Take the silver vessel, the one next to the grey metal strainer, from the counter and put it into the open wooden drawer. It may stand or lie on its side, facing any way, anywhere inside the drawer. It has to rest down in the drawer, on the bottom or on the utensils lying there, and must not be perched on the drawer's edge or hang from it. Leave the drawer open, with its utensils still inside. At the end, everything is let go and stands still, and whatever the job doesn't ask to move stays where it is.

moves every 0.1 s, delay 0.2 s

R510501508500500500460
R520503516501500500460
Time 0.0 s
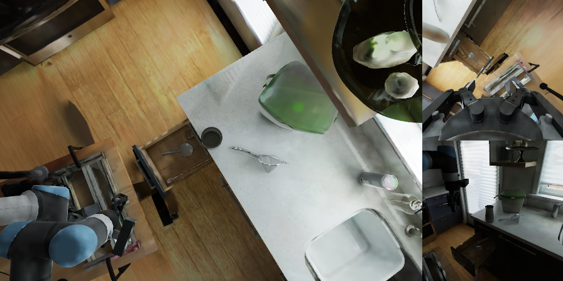C585 R423708212499600501465500406085

R539506531502500499460
R555509544503500499490
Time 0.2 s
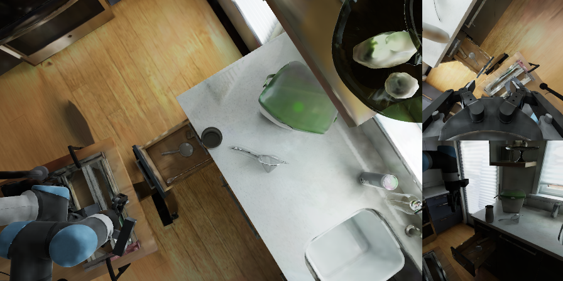C585 R424708213499600501465500406085

R569513556504500498466
R578515564504500498480
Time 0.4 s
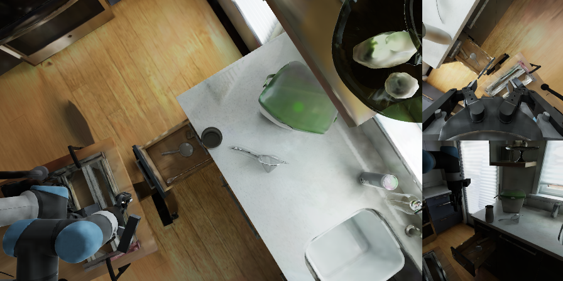C585 R428708216499600501465501406069

R583518569504500498494
R585521572504500498500
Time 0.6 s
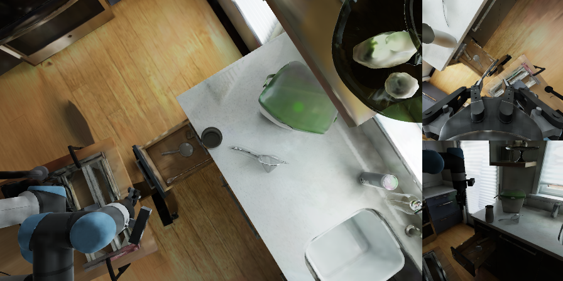C585 R436710222500600503465502406047

R586524573504500498500
R586527573505500498500
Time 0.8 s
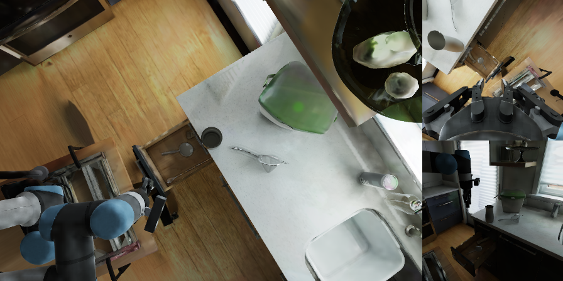C585 R446711229501600504465504406042

R586532572505500498500
R585536571505500498500
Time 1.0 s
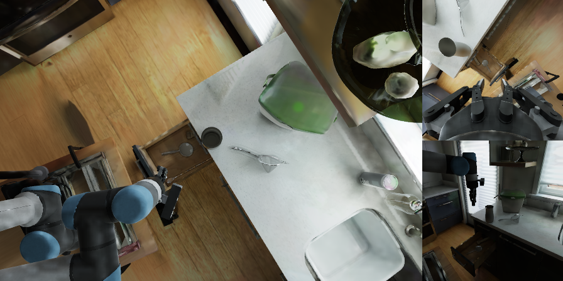C585 R456714238502600506465506407042

R581541567504500498500
R576544564503500499500
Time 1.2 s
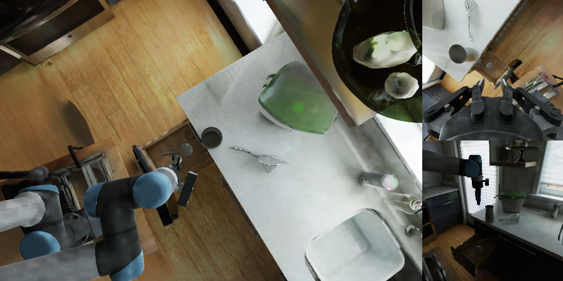C585 R467717246503600508465509407042

R562543553
R550540543
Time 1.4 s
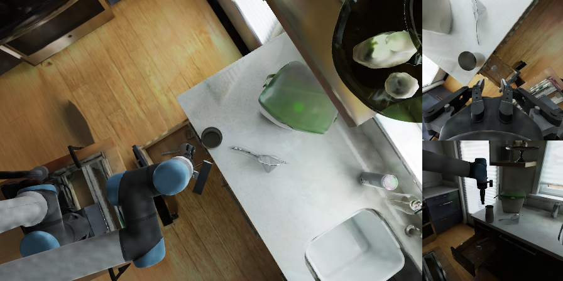C585 R477721254504599510465511407042

R533530529
R520520518
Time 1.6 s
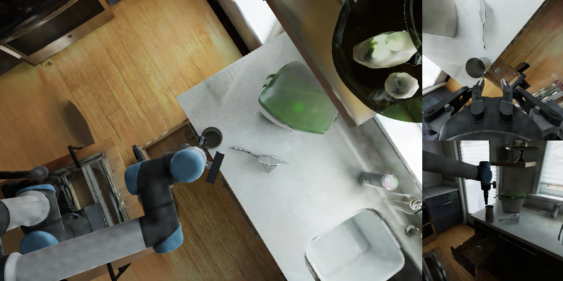C585 R485726261504599511465512407042

R510512510
R504507505
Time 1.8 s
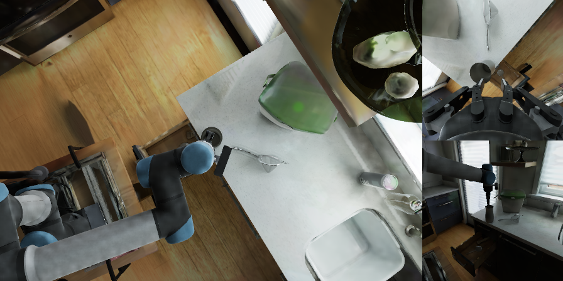C585 R490730265504599511465512407042

R501504503
R500503502
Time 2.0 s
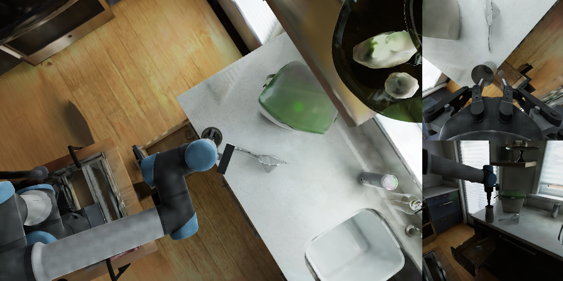C585 R492731266504599511465512407042

R500503502
R500502501
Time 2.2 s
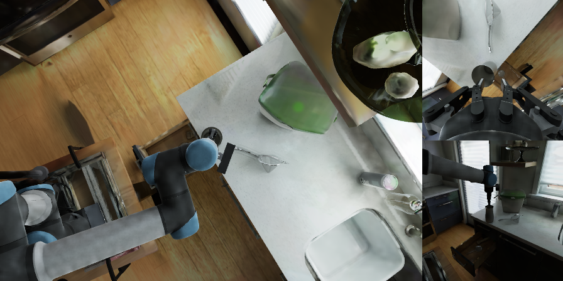C585 R492732266504599511465512407042

hold
hold
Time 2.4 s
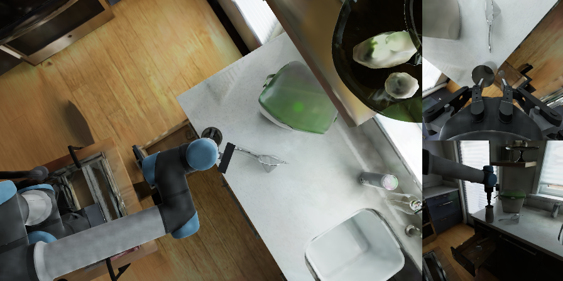C585 R492732266504599511465512407042

hold
hold
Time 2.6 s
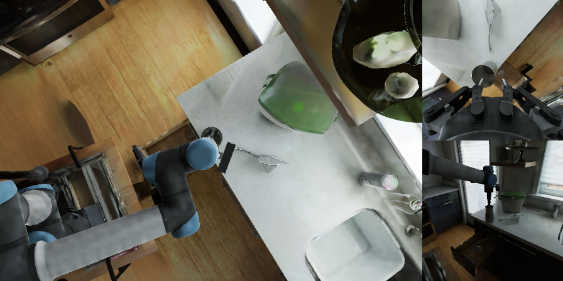C585 R492733267504599511465512407042

R498510499
R496521499
R496534500
R496544501
R497545502
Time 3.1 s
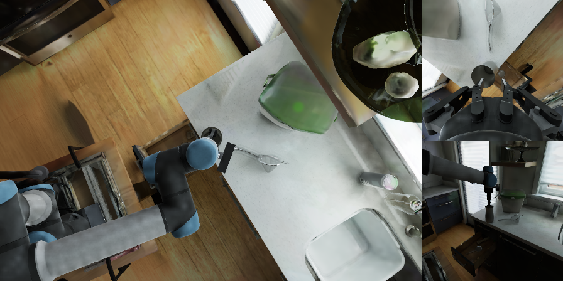C585 R492734267504599511465512407042

R498544503
R498535502
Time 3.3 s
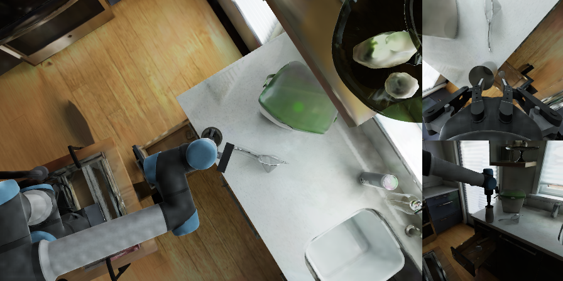C585 R492739267504599511465512407042

R498526502
R498518501
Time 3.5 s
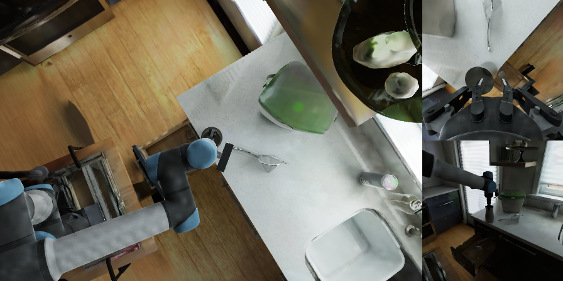C585 R492744267504599511465512407042

R498512500
R498508500500500500460
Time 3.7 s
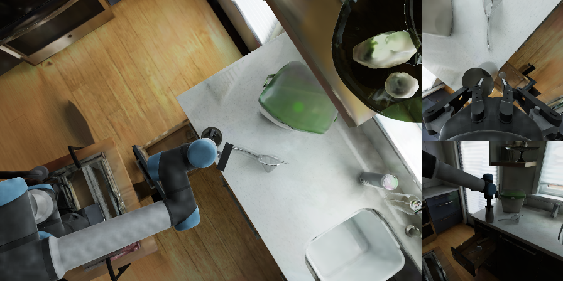C585 R492747267504599511465512407042

R498506500500500500460
R498505499500500500460
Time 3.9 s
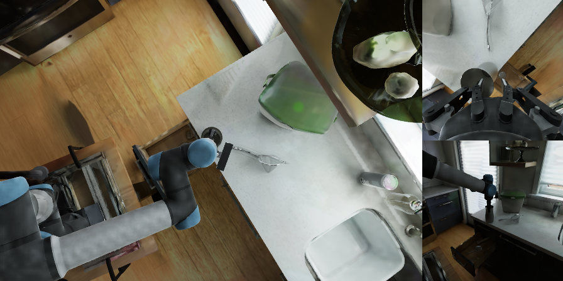C585 R492748268504599511465512407042

R498504499
R498502499500500500466
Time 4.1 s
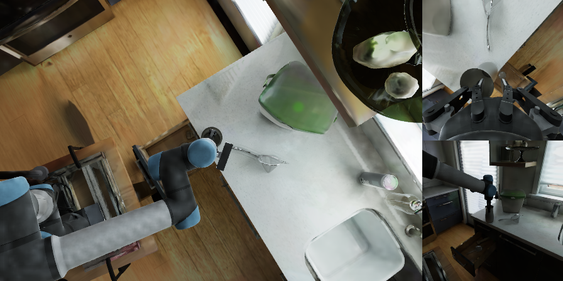C585 R492749268505599512465512407038

R499501500500500500480
R500500500500500500494
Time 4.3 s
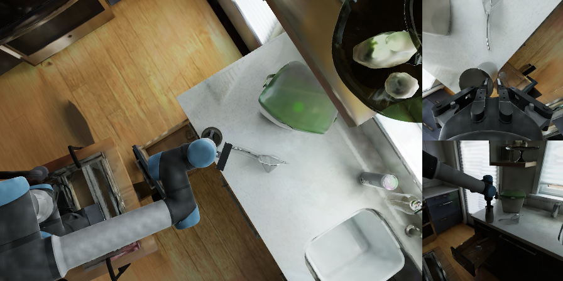C585 R491749268505599512465512407013

hold
hold
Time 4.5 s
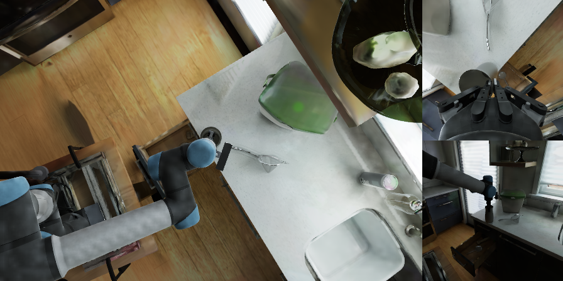C585 R491750268505599512465513407004

R499491499
R499483499
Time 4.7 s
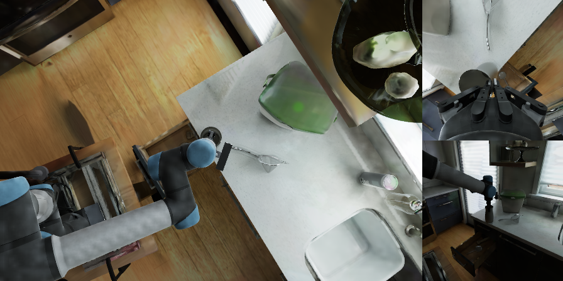C585 R491750268505599512465513407004

R494472496
R489461494
R485460491
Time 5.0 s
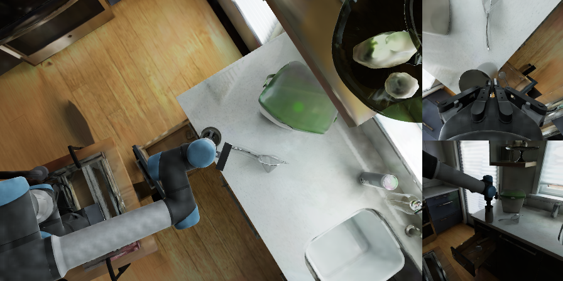C585 R491749267504599511465512407005

R482463489
R486472490
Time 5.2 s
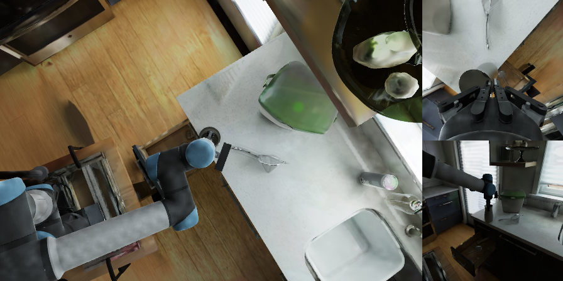C585 R490746267504599511465512407005

R491480492
R495487494
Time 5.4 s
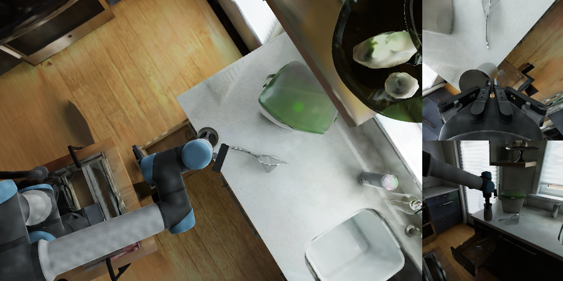C585 R488742266504599511465512407005

R498490496
R500493497
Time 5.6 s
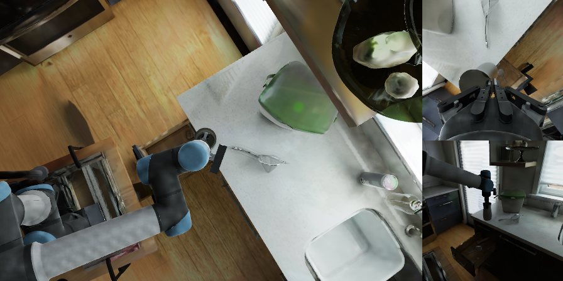C585 R486740265504599511465512407005

R500493497
R501494498
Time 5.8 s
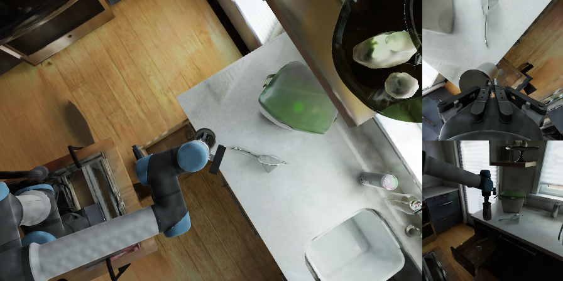C585 R486739265504599511465512407005

R501496498
R501497499
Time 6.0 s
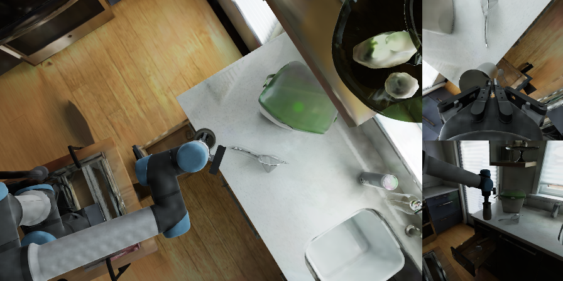C585 R486739265504599511465512407005

hold
hold
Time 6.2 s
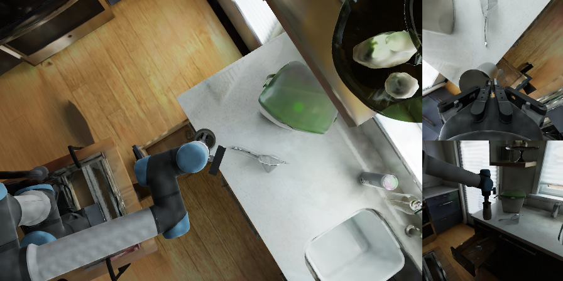C585 R485738264504599511465512407005

hold
hold
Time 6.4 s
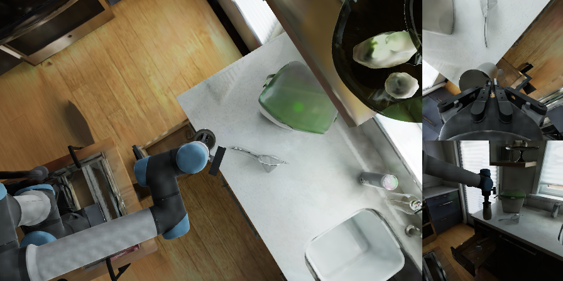C585 R486737264504599511465512407004

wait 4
R489502495
R478502489
R457506477
R439509467
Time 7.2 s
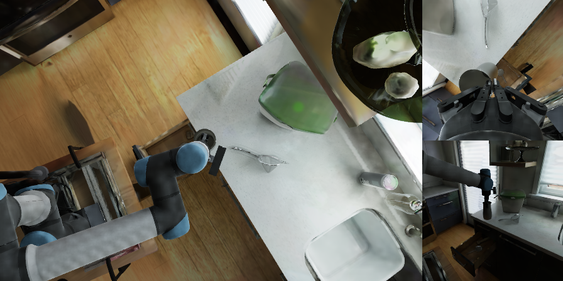C585 R485737264505599512465512407004

R425518459
R416527454
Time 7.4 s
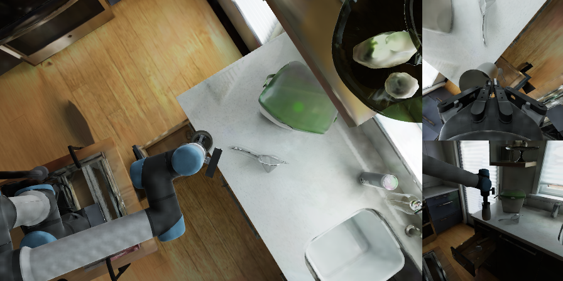C585 R481738262504599512465512407004

R415541453
R416553454
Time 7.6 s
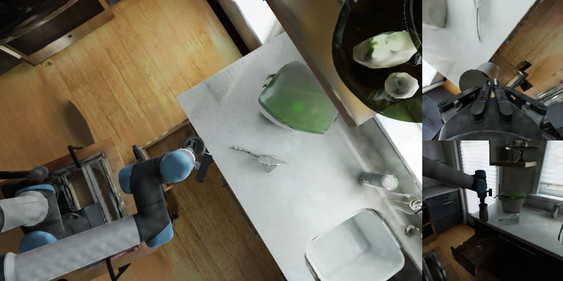C585 R473739258504599512465512407004

R424568459
R432580463
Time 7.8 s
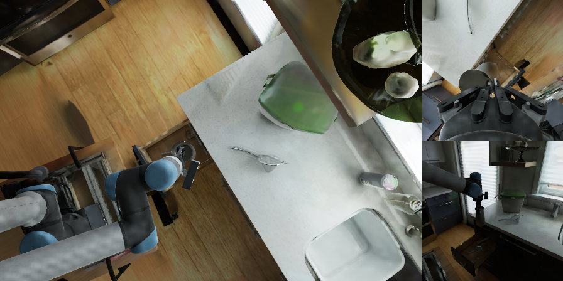C585 R463743252504599512465512407004

R444591470
R454598475
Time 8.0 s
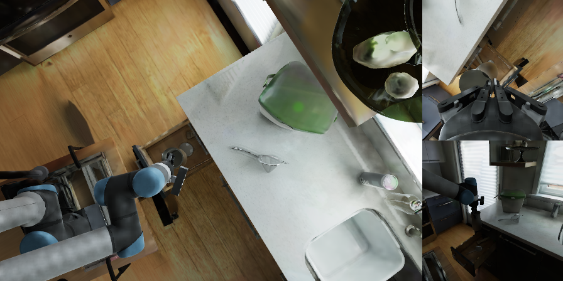C585 R453751247505599512465512407004

R465604482
R473608486
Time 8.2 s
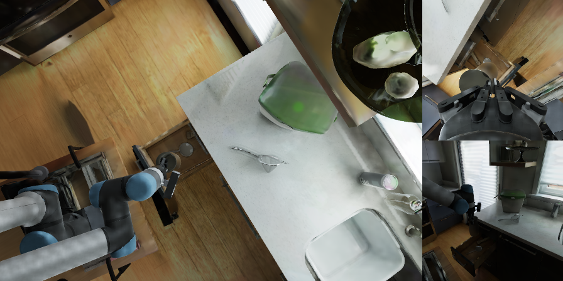C585 R447761244505599512465513407004

R481611491
R487613494
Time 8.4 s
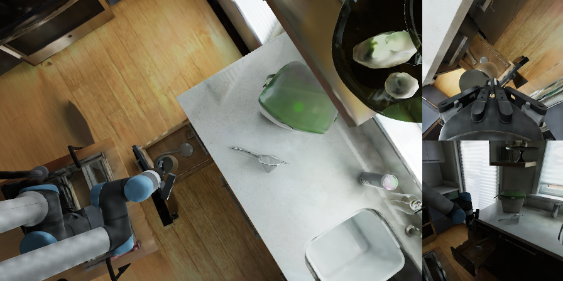C585 R443774241505599512465513407004

R490610496
R492608497
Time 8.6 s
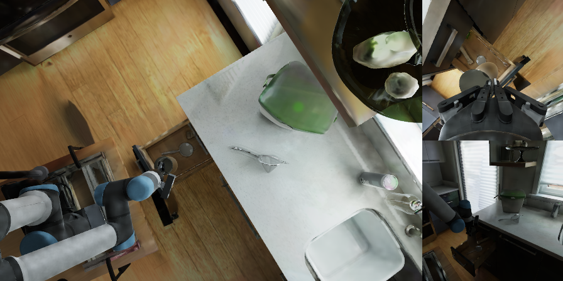C585 R441787240505599512465513407004

R493592498
R494578498
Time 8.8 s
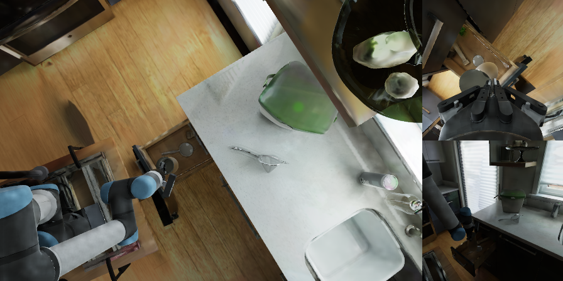C585 R440800240505599512465513407004

R495560498
R497546499
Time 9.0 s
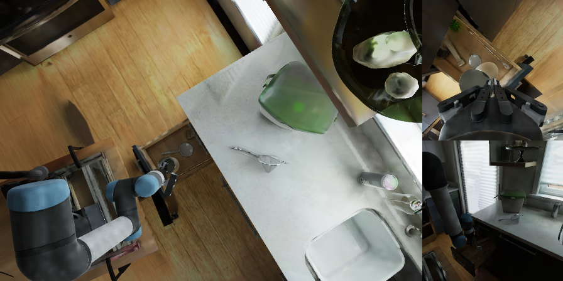C585 R439812240505599512465513407004

R498530499
R498519499
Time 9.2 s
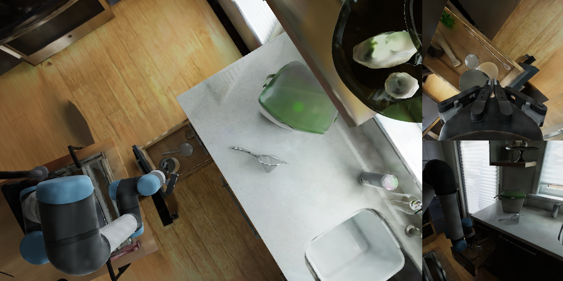C585 R439819240505599512465513407004

R498510499
R498506499
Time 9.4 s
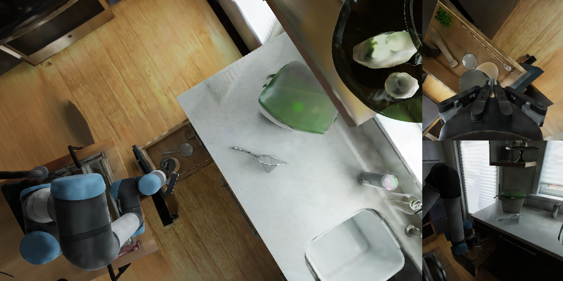C585 R439823240505599512465513407004

R499503499
R499502499
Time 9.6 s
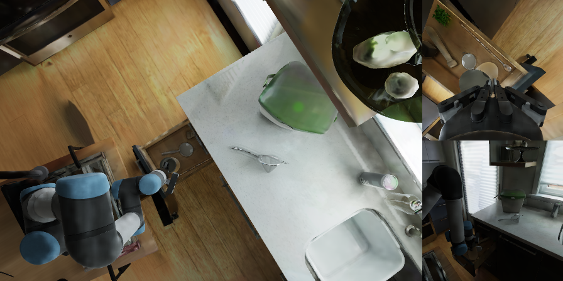C585 R439825240505599512465513407004

hold
hold
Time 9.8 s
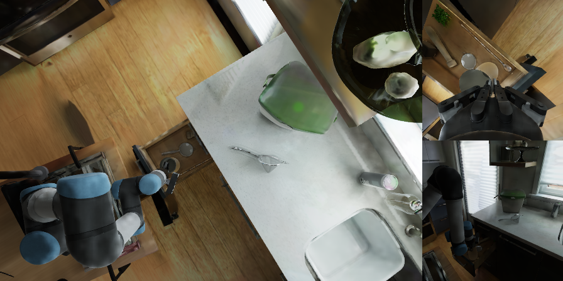C585 R439825240505599512465513407004

R499500500500500501538
R499499500500500501538
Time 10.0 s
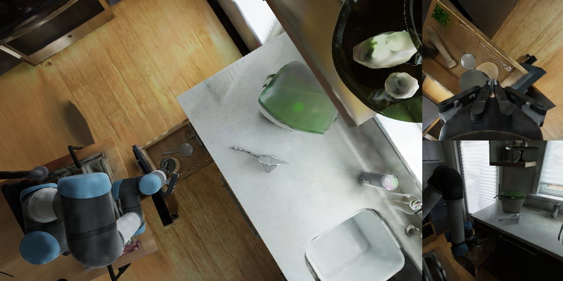C585 R439825240505599512465512407004

R499495500500500501538
R499491499500500500538
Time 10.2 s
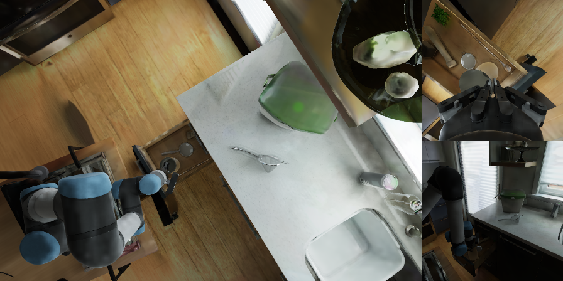C585 R439825239505599512465512407004

R500479498500500500531
R499469496500500500517
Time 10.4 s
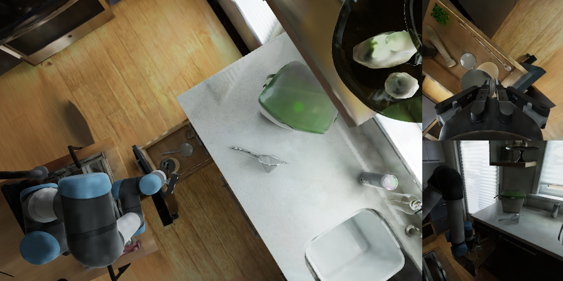C585 R438825239504599512465512407019

R498454495
R497443493
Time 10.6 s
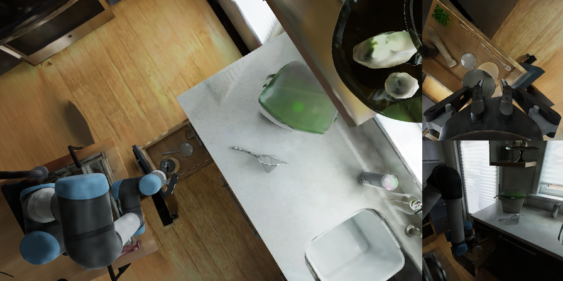C585 R439824239504599512465512407041

R496438493
R496437492
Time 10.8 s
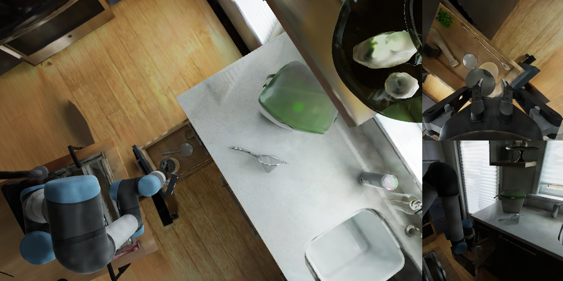C585 R439819239504599512465512407042

R496445493
R496454494
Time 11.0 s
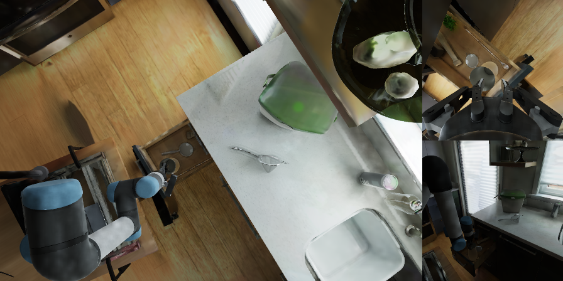C585 R438812238504599512465512407042

R496468496
R497480498
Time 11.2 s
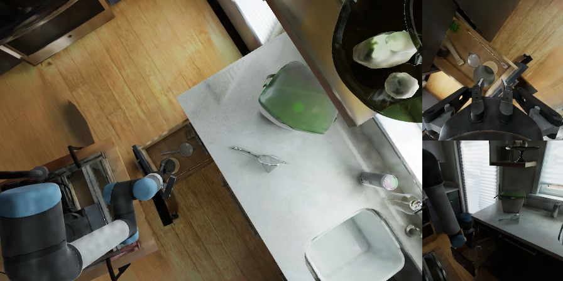C585 R438805237504599512465512407042

R497489499
R498494499
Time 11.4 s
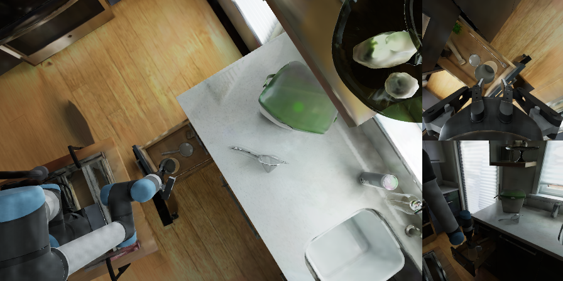C585 R438800237504599512465512407042

R498497499
R498498499
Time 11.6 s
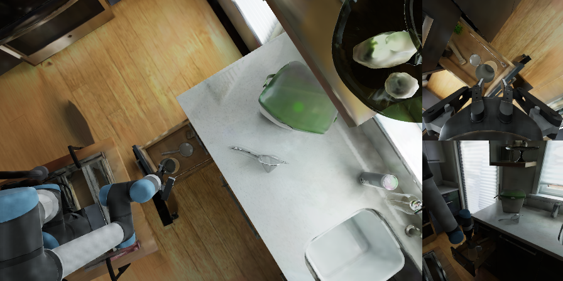C585 R438799236504599512465512407042

R498499500
hold
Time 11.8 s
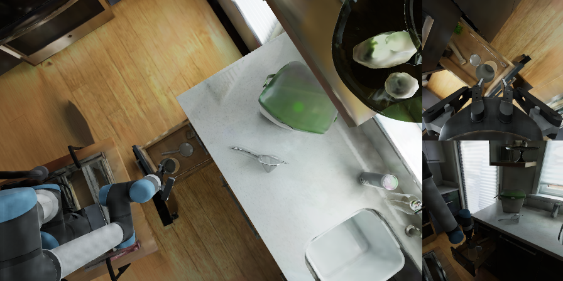C585 R438798236504599512465512407042

hold
hold
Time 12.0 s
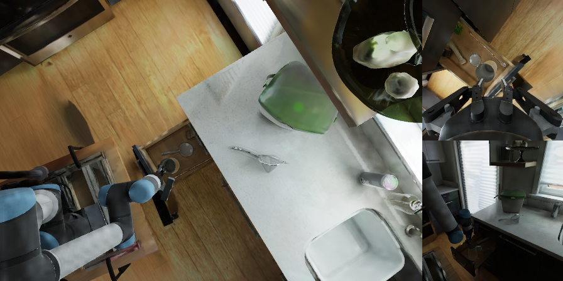C585 R438798236504599512465512407042

hold
hold
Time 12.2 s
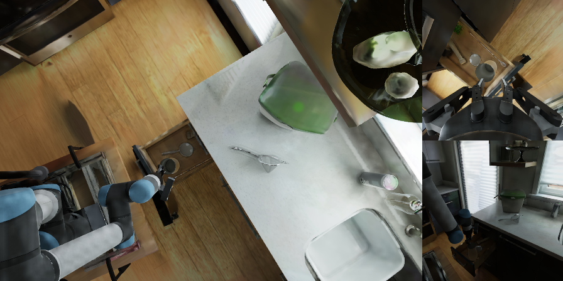C585 R437798236504599512465512407042

hold
hold
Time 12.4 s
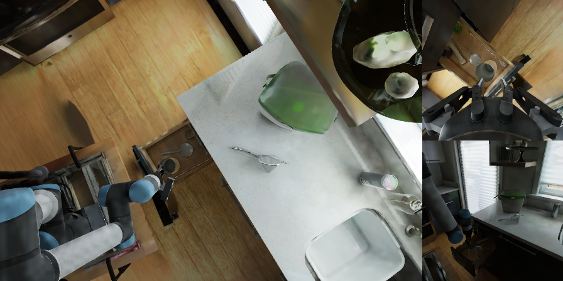C585 R437798236504599512465512407042

hold
hold
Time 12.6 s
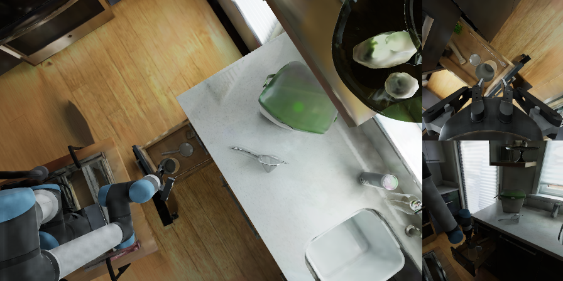C585 R437798236504599512465512407042

hold
hold
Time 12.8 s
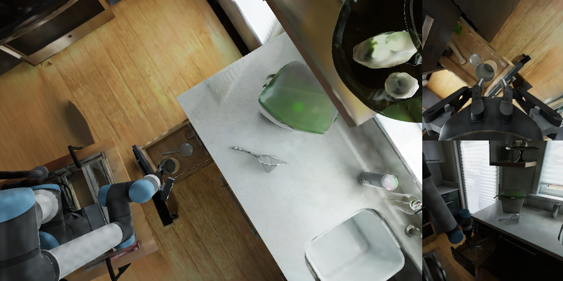C585 R437798236504599512465512407042

hold
hold
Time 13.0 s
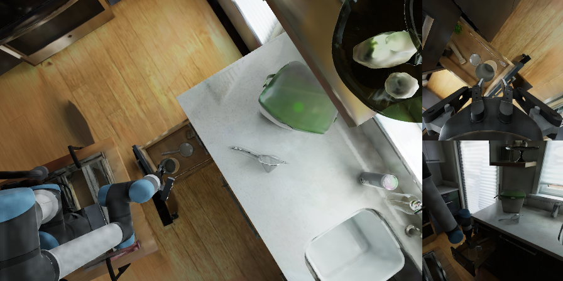C585 R437798236504599512465512407042

hold
hold
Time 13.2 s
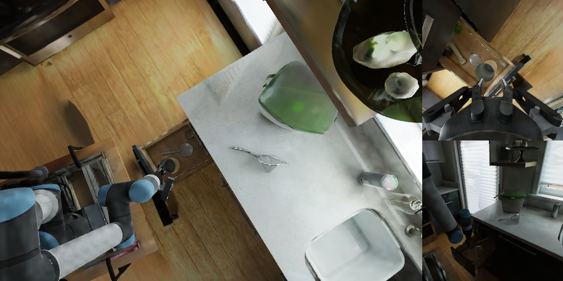C585 R437798236504599512465512407042

done
